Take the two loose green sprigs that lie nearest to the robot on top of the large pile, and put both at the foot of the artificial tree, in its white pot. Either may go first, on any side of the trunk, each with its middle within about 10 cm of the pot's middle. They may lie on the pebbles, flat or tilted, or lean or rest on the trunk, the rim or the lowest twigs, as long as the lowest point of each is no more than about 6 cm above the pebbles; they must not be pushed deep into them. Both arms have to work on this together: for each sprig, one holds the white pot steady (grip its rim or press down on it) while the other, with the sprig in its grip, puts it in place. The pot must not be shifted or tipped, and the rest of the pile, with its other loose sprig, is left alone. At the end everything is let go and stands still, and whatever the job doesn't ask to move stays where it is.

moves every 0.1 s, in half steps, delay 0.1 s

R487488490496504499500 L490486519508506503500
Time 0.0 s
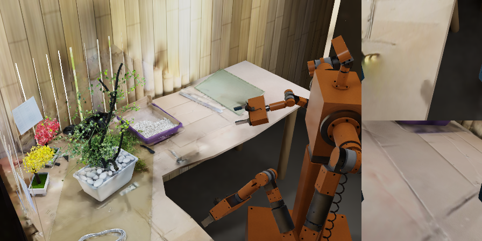C534 R577821732407536511500471596088e718820737 L532820544443581509561535571089e610816497 E500534

R474480483493512495500 L478472535517510506500
R462466473490516497492 L471464544523512507491
R455460468488516498492 L467456553527514509491
R453456466487516496492 L465454553527514509490
R453456464485518496494 L465456553527516509493
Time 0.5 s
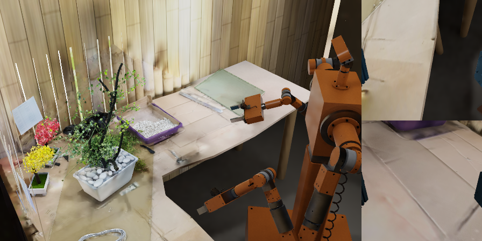C534 R568813725411542519511478597079e696829717 L526811558442573535569522569078e608816499 E500534

R451456464485518496492 L465456553527516509491
R453458464487516496494 L465454553527514509493
R453454462486516498493 L467454555527514509491
R455456462485516496495 L467456553527514509493
R455458462487516494493 L465456553529516508492
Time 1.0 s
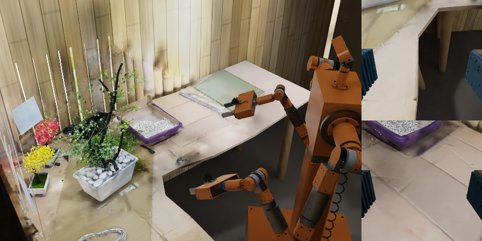C534 R557801717417548528526489596069e664829691 L519799574445556562578510561066e605816503 E500534

R452456460487516496494 L465456553529516508494
R454456460485516496493 L466456551527514509491
R454456460485516496495 L467454553527514509493
R459462463488512498494 L468460547523512507493
R466468468491510495495 L473468540521510505495
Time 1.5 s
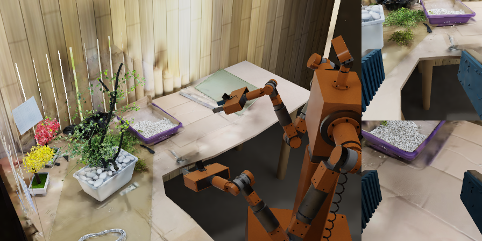C534 R546791708423555534539498592059e643819674 L512789589452535580586502551055e602816508 E500534

R482482482496506497500e458482501 L484482520510506503500
R495494493e482500518 L492494501
L494496497
L494498497
L494498497
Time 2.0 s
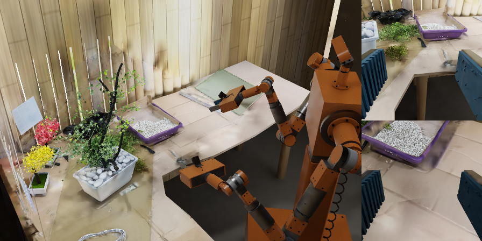C534 R543788705425557534542500591056e635815672 L509785593455528585588500547052e599815511 E500534

L496498497
L498500498
hold
B504503501
B508505502
B513507502
B516509503
B516509503
B516510504
B516509504
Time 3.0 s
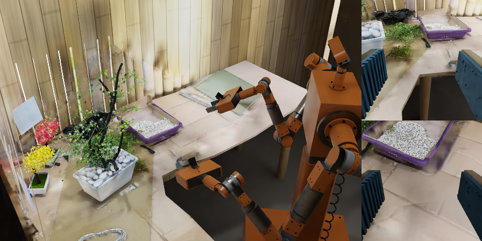C534 R539788703425557534541500591056e631815670 L505785590454528584588500548052e596815509 E500534

B516509504
B517509504
B517510504
B517510504
B517510503
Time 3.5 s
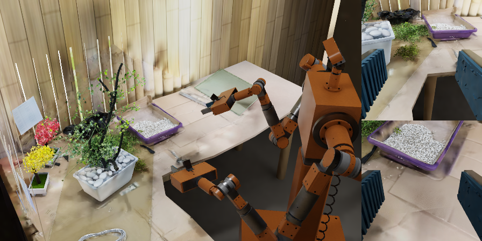C534 R532788699425557533540500592056e625815668 L500785587453528584587500549052e591815506 E500534

B516509503
B516509503
B516509504
B516509504
B517510504
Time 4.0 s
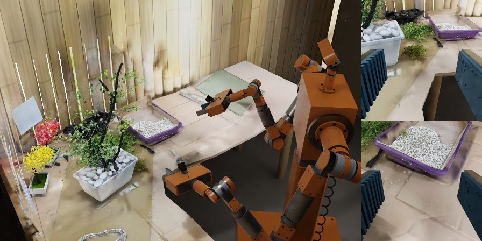C534 R526788696425557533539500592056e619815665 L495785583453528583587500550052e587815503 E500534

B517510504
B517510504
B517509504
B516509504
B516509503
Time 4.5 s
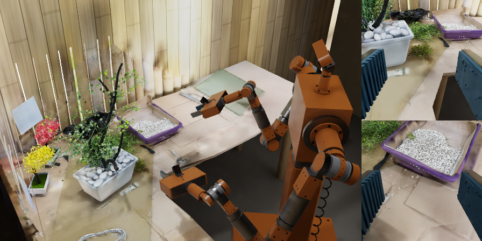C534 R519788692424557532538500592056e612815662 L489785578452528583586500550052e582815500 E500534

B516509503
B516509503
B517509504
B517509504
B517510504
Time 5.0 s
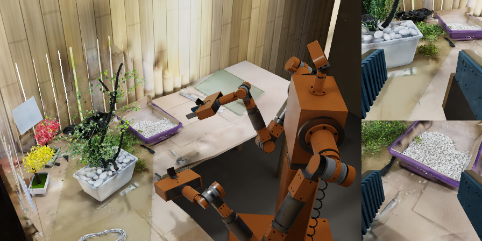C534 R513788688424557531538500593056e606815659 L483785575451528582586500551052e577815497 E500534

B517510504
B516510504
B516509504
B516509504
B516509503
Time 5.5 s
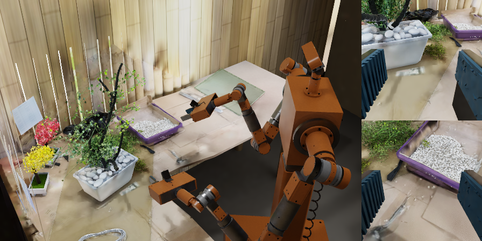C534 R507788685424557530537500593056e601815657 L479785571450528582585500552052e573815494 E500534

B517509503
B517509503
B517509504
B517510504
B516510504
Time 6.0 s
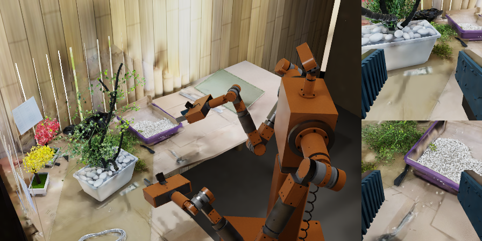C534 R501788681423557530536500593056e595815654 L474785567450528582585500553052e569815491 E500534

B516510504
B516509504
B516509504
B517509503
B517509503
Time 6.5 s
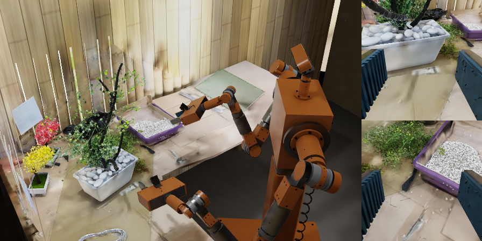C534 R494788677423557529535500594056e588815651 L468785563449528581584500554052e564815488 E500534

B517509504
B517509504
B516510504
B516510504
B516510504
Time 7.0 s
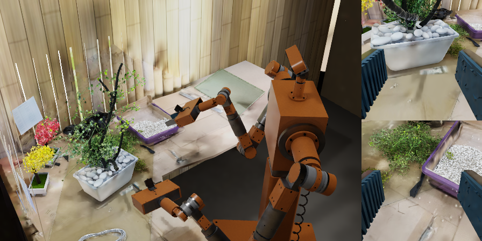C534 R488788673423557528534500594056e582815648 L463785559448528581584500554052e559815485 E500534

B517509503
B517509503
B517509503
B517509504
B516509504
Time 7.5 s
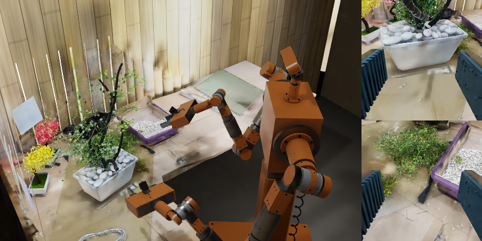C534 R482788670423557528534500594056e577815645 L458785555447528580584500555052e555815482 E500534

B516509504
B516509504
B516510504
B517510504
B517510503
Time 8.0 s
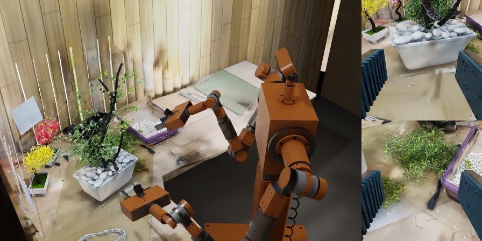C534 R476788665422557527532500595056e571815642 L453785550446528580583500556052e551815478 E500534

B517509503
B512507502
B508504502
hold
hold
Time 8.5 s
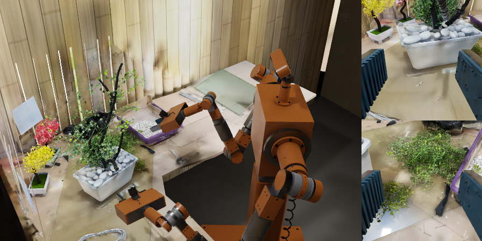C534 R472788663422557526532500595056e567815639 L449785547446528579583500556052e548815476 E500534

hold
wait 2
L494502502e498500504
L480508506e488496510
L464514513500504500500e476490519
L450520519498508498500e463484525
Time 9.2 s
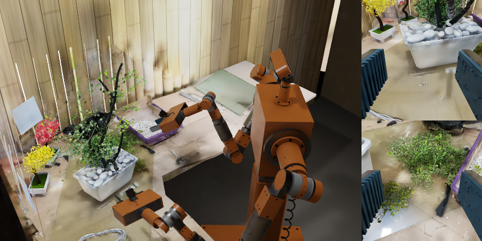C534 R471788662422557526532500595056e567815639 L446787547446529579583500556052e546814477 E500534

L439526527498508498500e455478533
L435528536500508498500e451472537
L435528544500512498500e445466541
L437526553498514498500e441460545
L443526557498514498500e443456547
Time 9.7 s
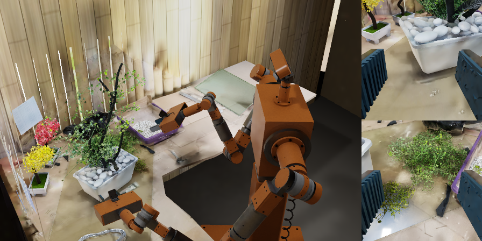C534 R471788662422557526532500595056e567815639 L429795556454531583587499549052e533807486 E500534

L451522561500514500500e447454545
L459520563500514500500e451452543
L471516561500514500500e455452541
L479508554500512500500e463456537
L485510546500510500500e471462531
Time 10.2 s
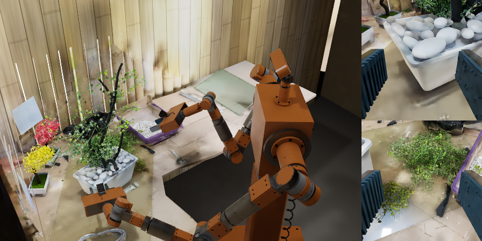C534 R471788662422557526532500595056e567815639 L418801573467531589594500535052e520795498 E500534

L491504536500508500500e479470523
L496502520e486482512
L498498508e496494504
hold
hold
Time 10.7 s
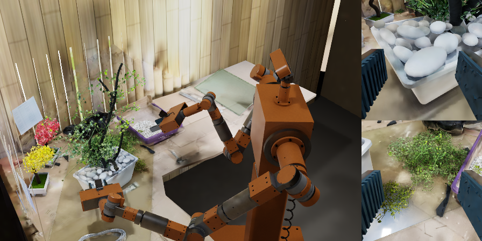C534 R471788662422557526532500595056e566815639 L417802578470531590595499532052e516790502 E500534

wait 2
R494502500e496498500
R480510504498504496500e486496504
R466522509496508492500e472492509
R450530513494510492500e464488513
R438540519494512488500e454484517
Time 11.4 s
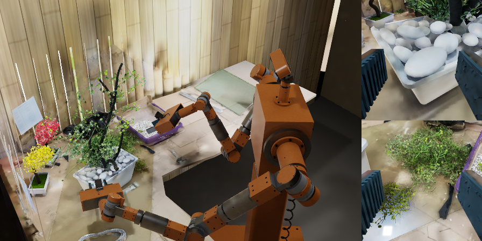C534 R464793664426562528536501593056e561812641 L417802578470531590595499532052e516790502 E500534

R431544524492514486500e444478519
R425546526490516486500e436472522
R427550530488518484500e435468524
R429550532488518482500e433462526
R431546530488520482500e433458528
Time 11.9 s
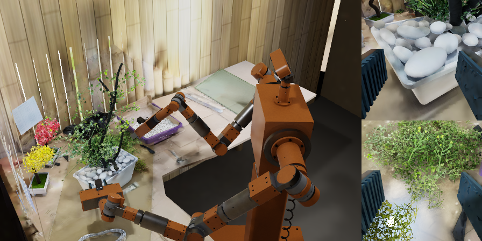C534 R447805670440573531550504587056e547806646 L417802578470531590595499532052e516790502 E500534

R437542528486520484500e435454528
R445538523486518486500e441454525
R454536517486516486500e447454523
R462528515486516486500e451454523
R468520509488514488500e458458521
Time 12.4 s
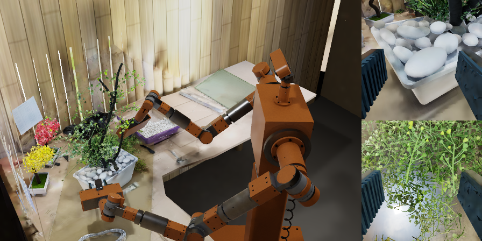C534 R431818676459586529566507575056e531794653 L417802578470531590595499532052e516790502 E500534

R476512505492510492500e468466517
R484510502494506494500e480476510
R490504502496504496500e488484506
R496500500e496494502
hold
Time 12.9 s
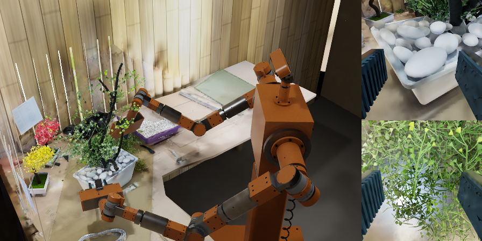C534 R427820677464590526571508570056e524788656 L417802578470531590595499532052e516790502 E500534

hold
hold
hold
R498508498498504502480 L498502510
R496514498498506502480 L496504518
R494514496498506502489 L497504522500502500500
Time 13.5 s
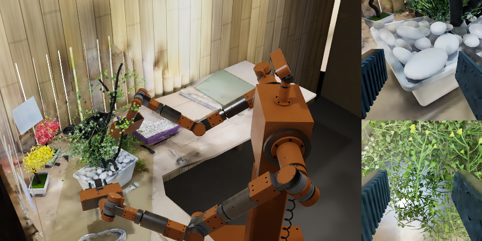C534 R427821677464590526572509569043e524787656 L416802580470531590595499532052e516790502 E500534

R496510496 L498502514
R498510498500504500494 L498502512
R498510498500504502495 L496504514
R498510498500504502500 L496504516
R498510500 L498502514
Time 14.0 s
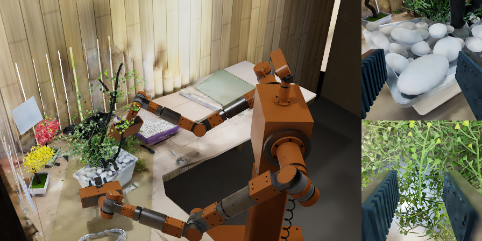C534 R426824677464589527575510565033e525788656 L415803584470531590595499531052e515788505 E500534

R498508498 L498502512
R498506498498502500500 L498502508
R500506500 L500504506
R500506500 L500506504
R500506500 L498506504
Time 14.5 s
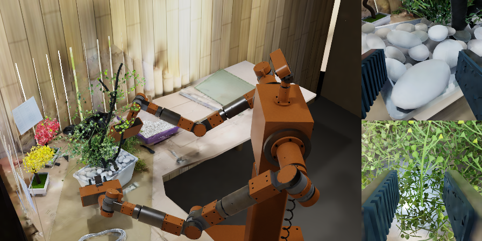C534 R425826676464589527576511564033e525788656 L415804586470531590595499531052e514788507 E500534

R500506500 L498508504
R500506500 L500506504
R500506500 L500506504
R500506500 L500506502
R500504500 L500504502
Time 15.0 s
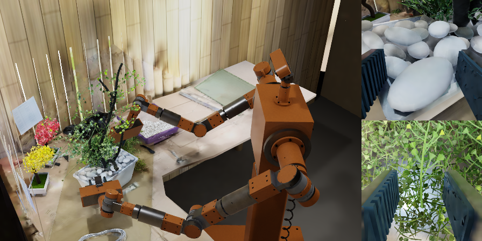C534 R425827676464589527576511564033e525789656 L415806587470531590595500531052e514787508 E500534

R500504500 L498504504
L498504502
R500502500 L500502500
R500504500 L502504500
L502506498
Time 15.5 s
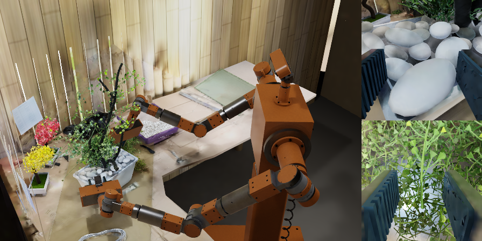C534 R425828676464589527576511564033e525789656 L414806588470530590595501531052e514787508 E500534

R500502500 L502506498
R500502500 L500508498
R500504500 L500508500
L502508498
R500504500 L502508498
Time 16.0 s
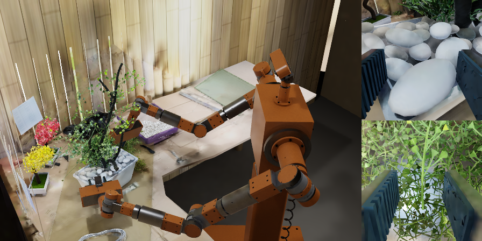C534 R425829676464589528576511564033e525789656 L414806588470529591595501532052e514787508 E500534

R500502500500500500467 L502506500
R500500502500500500467 L502506500
R500500500500500500477 L502506500
R500500500500500500483 L502506500
R500500500500500500483 L502506498
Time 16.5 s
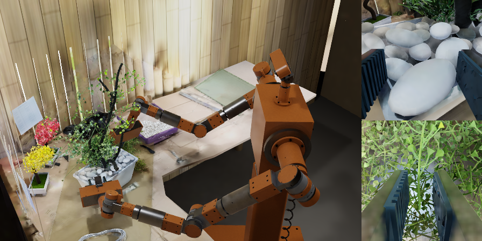C534 R425829676464589528576511564017e526790655 L414806588469529591595501532052e514787508 E500534

R500500500500500500483 L502504500
L502506500
L502506500
L502504500
L502506500
L502506500
L502506498
L502506498
L502504500
R506474498502496502490 L502504500
R510448494502492504490 L502506500
R526448482504480508490 L502506500
R539454473506470512490 L502504500
R543462471508468514490 L502506500
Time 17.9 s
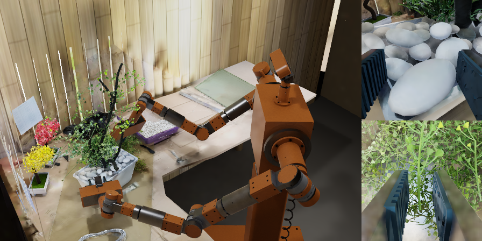C534 R429820674457587525568512573017e529793653 L414806588469529591595501532052e515787508 E500534

R544466473508468514490 L502506500
R543468471508468512490 L502504500
R543468471508468512490 L502506500
R539466467508466514490 L502506500
R533466465508468514490 L502504500
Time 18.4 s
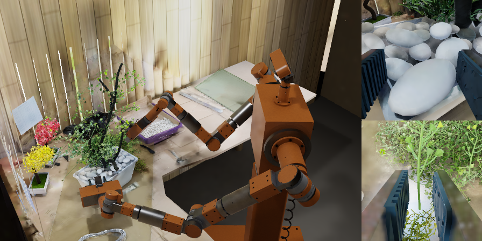C534 R440810665440578515539512591017e542804649 L414806588469529591595501532052e515787508 E500534

R529466461506468512490 L502504498
R525466460506468512490 L502506498
R523466456508468514490 L502506500
R521466454508468514490 L502504500
R519466454508468512490 L502504500
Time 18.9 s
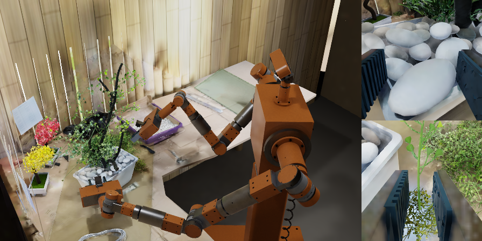C534 R447800653428569499507509599017e549810650 L414806588469529591595501532052e515787508 E500534

R519466454508466512490 L502506500
R519466454508466514490 L502506500
R519464454508468514490 L502506500
R512480474504484508490 L502506500
R502496496 L502504500
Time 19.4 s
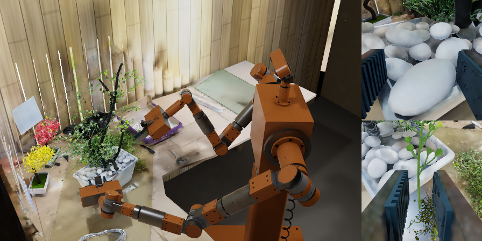C534 R453791640423561481476500597017e550812652 L414806588469529591595501532052e515787508 E500534

L502504500
L502506498
L500506498
L502506500
L502504500
L502506500
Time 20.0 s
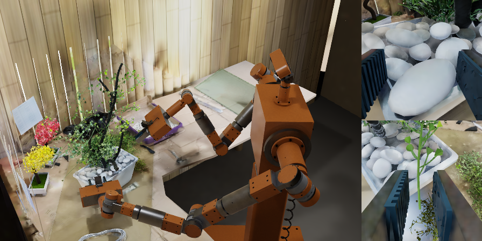C534 R453791639423561480475500597017e551812652 L414806588469529591595501532052e514787508 E500534

R496504498 L502506500
R492508496 L502504500
R488510494 L502506500
R484512492 L502506500
R484514492502498498490 L502504498
R486516492 L502504498
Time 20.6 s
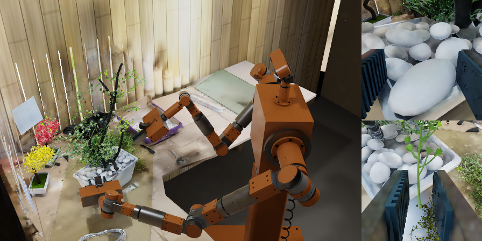C534 R450794638424562480475500597017e551813652 L414806588469529591595501532052e515787508 E500534

R486514490 L502506500
R486514490 L502506500
R484514492 L502506500
R484516492 L502504500
R486516490 L502504500
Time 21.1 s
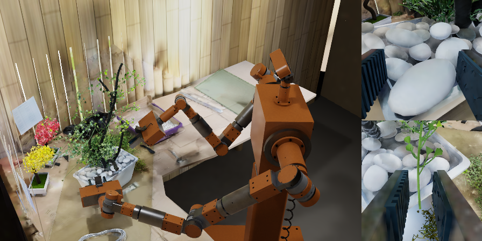C534 R445797636423561480475499597017e551813652 L414806588469529591595501532052e515787508 E500534

R486514490 L502506500
R486512488 L502506500
R486512488 L502506500
R486512486 L502504500
R488512484 L502504500
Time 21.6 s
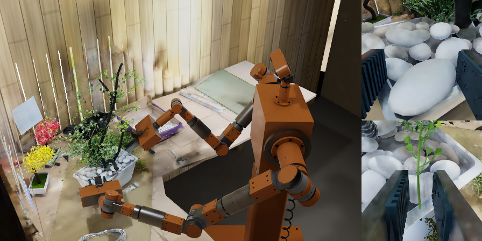C534 R441801633424562481475499597017e551813651 L414806588469529591595501532052e515787508 E500534

R492510488 L502506500
R494510492 L502506500
R496510496 L502504500
R498508498 L502504498
R498504500500500500514 L502506498
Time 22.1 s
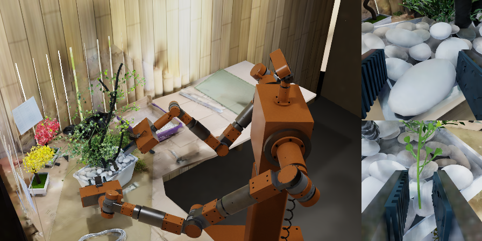C534 R439803631423561481475499597017e551813651 L414806588469529591595501532052e515787508 E500534

R500502500500500498511 L502506500
R500502500500500498507 L502504500
L502504500
L502506500
L502506500
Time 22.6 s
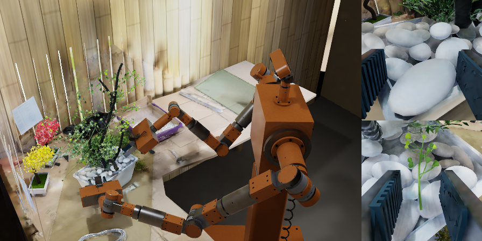C534 R439803631423561480475499597028e551812651 L414806588469529591595501532052e515787508 E500534

R514484506 L502504500
R528470509500504500500 L502506500
R538460523500516504506 L502506500
R549454535500526504506 L502504500
R553456537498528502505 L502506500
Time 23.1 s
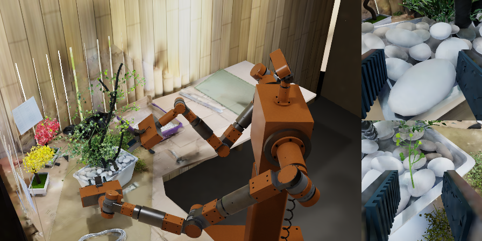C534 R446797636422561488484499599032e553812649 L414806588469529591595501532052e515787508 E500534

R553456535498526504500 L502506500
R553456535500526504505 L502504500
R553454537500528504500 L502506498
R528472519500516502500e494498500 L502506500
R504490502e490502512 L502504500
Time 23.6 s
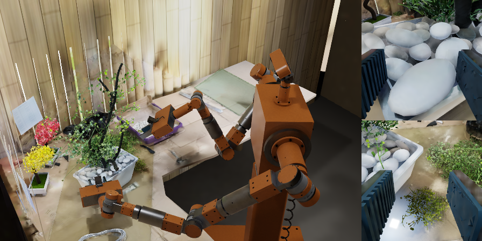C534 R459786646420559507509500600039e556811642 L414806588469529591595501532052e515787508 E500534

L502504500
L500506500
L502506500
L502506498
L502506498
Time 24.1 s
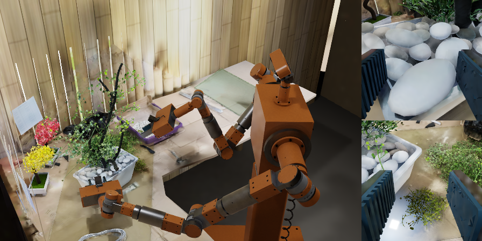C534 R460786646420559508510499600039e555811644 L414806588469529591595501532052e514787508 E500534

L502504500
R490510510498504498500e498502506 L502504500
R467534535496516494500e486500516 L502506500
R441564567496530488500e474498526 L502506500
R426586595496538482500e463492537 L502506500
R424596611494544482500e455488543 L502504500
R432596617494544484500e457488545 L502504500
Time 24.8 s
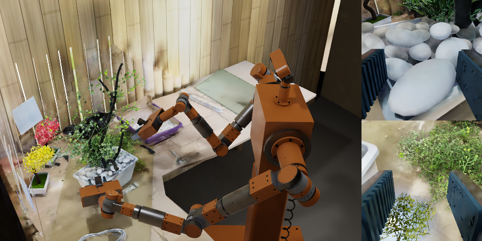C534 R446801662430568524534502594039e549810650 L414806588469529591595501532052e515787508 E500534

R448588607496538486500e461488541 L502506500
R466568587498532490500e471488533 L502506500
R481542554500518494500e482494520 L502504500
R492514520500506498500e494498508 L502504500
R500502504 L502506500
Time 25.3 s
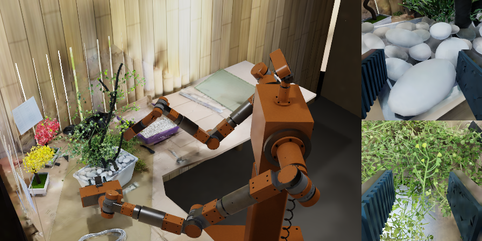C534 R436819684446574539559500581039e541808658 L414806588469529591595501532052e515787508 E500534

L502506498
L502504500
L502506500
L502506500
L502504500
L502504500
L502506500
R500510500500500500495 L502506498
R502522500500502500495 L502506498
R502526500500502500495 L502504500
R502526498 L502504500
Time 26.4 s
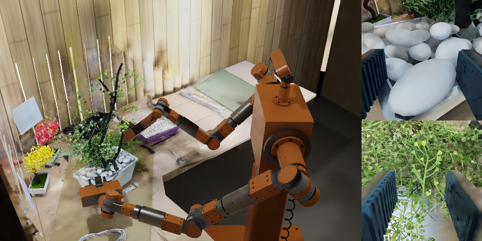C534 R436822684446574540560501580034e542809658 L414806588469529591595501532052e515787508 E500534

R502524500 L502506500
R502524500 L502506500
R502520500 L502506500
R502516500 L502506500
R500512500 L502504500
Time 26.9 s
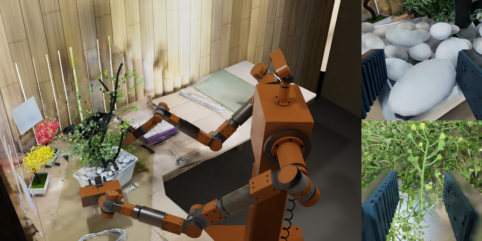C534 R436827684446574540560500580033e545811658 L414806588469529591595501532052e515787508 E500534

R500508500 L502504500
R500504500502502500467 L502506498
R500502500502502500467 L502506500
R500500498500500500477 L502506500
R500500500500500500482 L502504500
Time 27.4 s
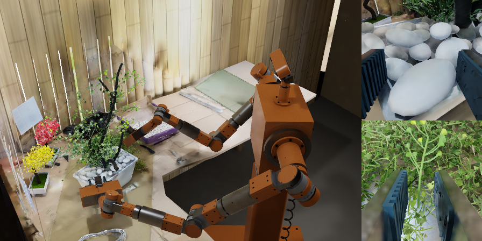C534 R436829684446574541560500580019e545811658 L414806588469529591595501532052e515787508 E500534

R500502500500500500482 L502504500
R500500500500500500482 L502506500
R504476496500496500490 L502506498
R506450490500492502490 L502504500
R516450476500478504490 L500504500
R523456462500466506490 L502506500
R527464459500466506490 L502506500
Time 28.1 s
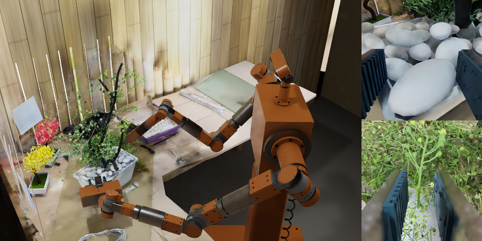C534 R439819679439573531547501588018e547812659 L414806588469529591595501532052e514787508 E500534

R529470457500466506490 L502506500
R527468459500466506490 L502504498
R527470461500466506490 L502504498
R525468460500464506490 L502506500
R525470460500466506490 L502506500
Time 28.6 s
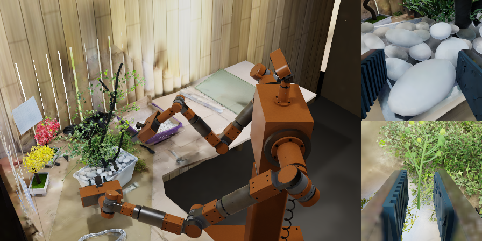C534 R446811668429569511517503598018e553817661 L414806588469529591595501532052e515787508 E500534

R523468458500466506490 L502504500
R521468458500466506490 L502504500
R517468458500466506490 L502506500
R517470454500464506490 L502506500
R515468456500466506490 L502504500
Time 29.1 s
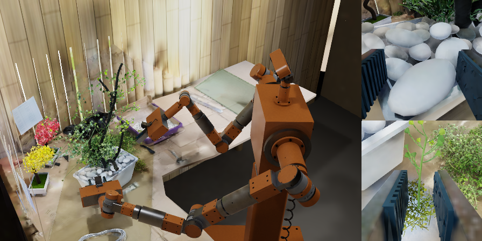C534 R452803655426565485483503598018e553818665 L414806588469529591595501532052e515787508 E500534

R515468456500466506490 L502504500
R515466454500466506490 L502506500
R515468454500466506490 L502506500
R515468454500464506490 L502504500
R515468454500464506490 L502506498
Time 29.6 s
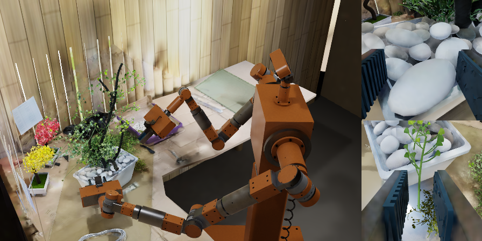C534 R457794641431561461451501587018e549816668 L414806588469529591595501532052e515787508 E500534

R508480476500482504490 L502506500
R500494496 L502504500
L502504500
L502506500
L502506500
L502506500
L502504500
L502504498
R498502496 L502506500
R494506492 L502506500
R492510486 L502506500
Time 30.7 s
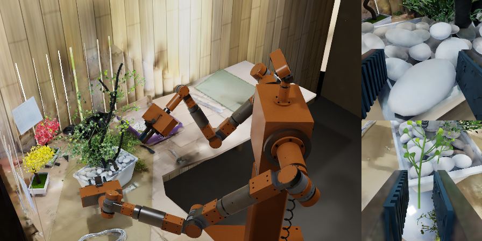C534 R458791636435560453440499580018e546814668 L414806588469529591595501532052e515787508 E500534

R492512484 L502506500
R492512482 L502504500
R490512482 L502504500
R490512482 L502506500
R490512484 L502506500
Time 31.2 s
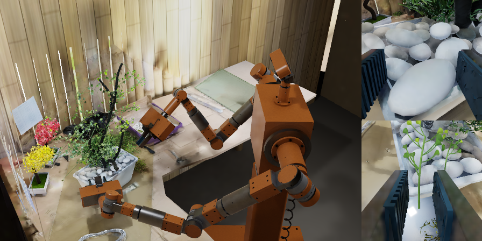C534 R455794632435560453441500581018e547815666 L414806588469529591595501532052e515787508 E500534

R490512484 L502504498
R492512482 L502504498
R492512482 L502506500
R490512482 L502506500
R490512482 L502504500
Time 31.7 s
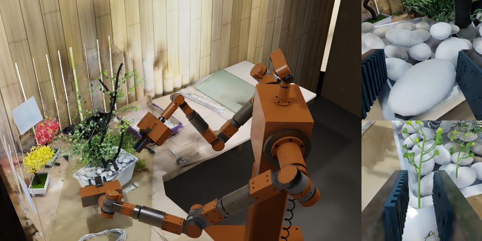C534 R452797628435560453441500581018e548815664 L414806588469529591595501532052e515787508 E500534

R490512484 L502504500
R488510484 L502506500
R486508482 L502506500
R486508484 L502504500
R486508486 L502504500
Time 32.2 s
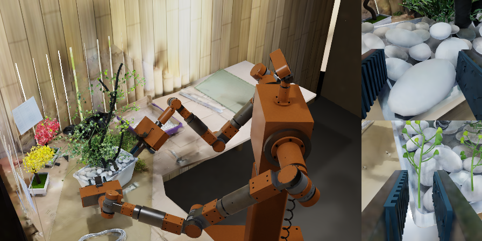C534 R449801623435560453441500581017e549815662 L414806588469529591595501532052e515787508 E500534

R484508486 L502506500
R484506484 L502506500
R488508488 L502504500
R492508492 L502504500
R494508496 L502506500
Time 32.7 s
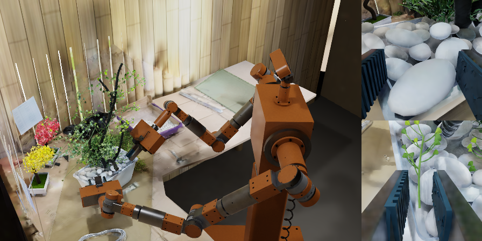C534 R445802620435560453441500581017e548814661 L414806588469529591595501532052e515787508 E500534

R496506498 L502506500
R500504500500500500514 L502504500
R500502500500500500511 L502506500
R500500500500498500506 L500506500
L502504500
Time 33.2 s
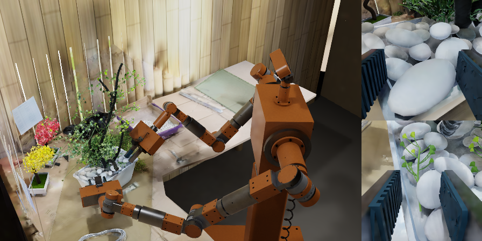C534 R444803620435560453441500580028e548814661 L414806588469529591595501532052e515787508 E500534

L502506498
L502506498
R510486506 L504492496500502500500
R520474514 L504478492502502500500
R530464523500500500508 L510468474508502502500
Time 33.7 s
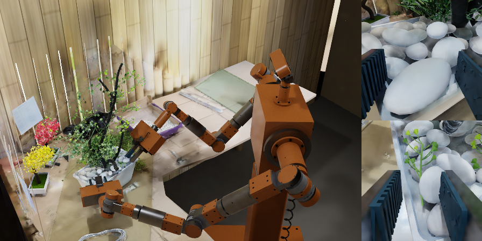C534 R446802621436560453440499580028e548814661 L415805588471530591595500531052e515787507 E500534

R539460531500500500508 L515462456512504504500
R541458533500502502507 L515462448512504504500
R543460533 L515462448512504504500
R524476520 L507478468508502502500
R502492506 L500498492
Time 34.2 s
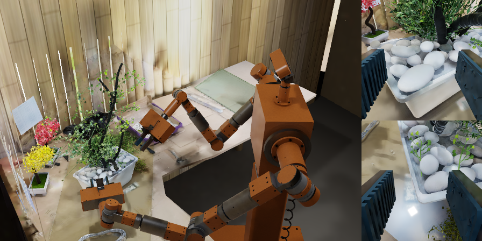C534 R457792629435560453441499580038e547814664 L419796575473519594596500527052e516790501 E500534

hold
hold
hold
hold
hold
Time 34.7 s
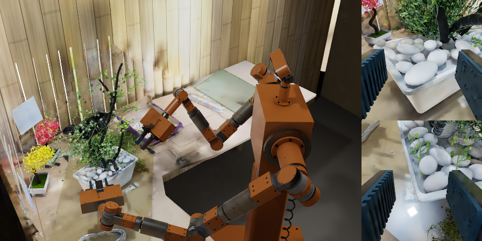C534 R457792629435560453441499580038e546814664 L419796575473519594596500527052e516790500 E500534

hold
hold
hold
hold
hold
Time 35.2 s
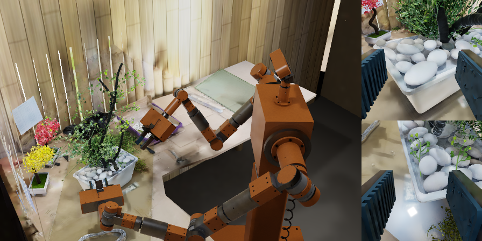C534 R457792629435560453441499580038e546814664 L419796575473519594596500527052e516790500 E500534

hold
hold
hold
hold
hold
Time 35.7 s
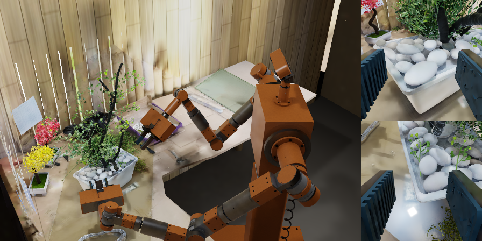C534 R457792629435560453441499580038e546814664 L419796575473519594596500527052e516790500 E500534

done
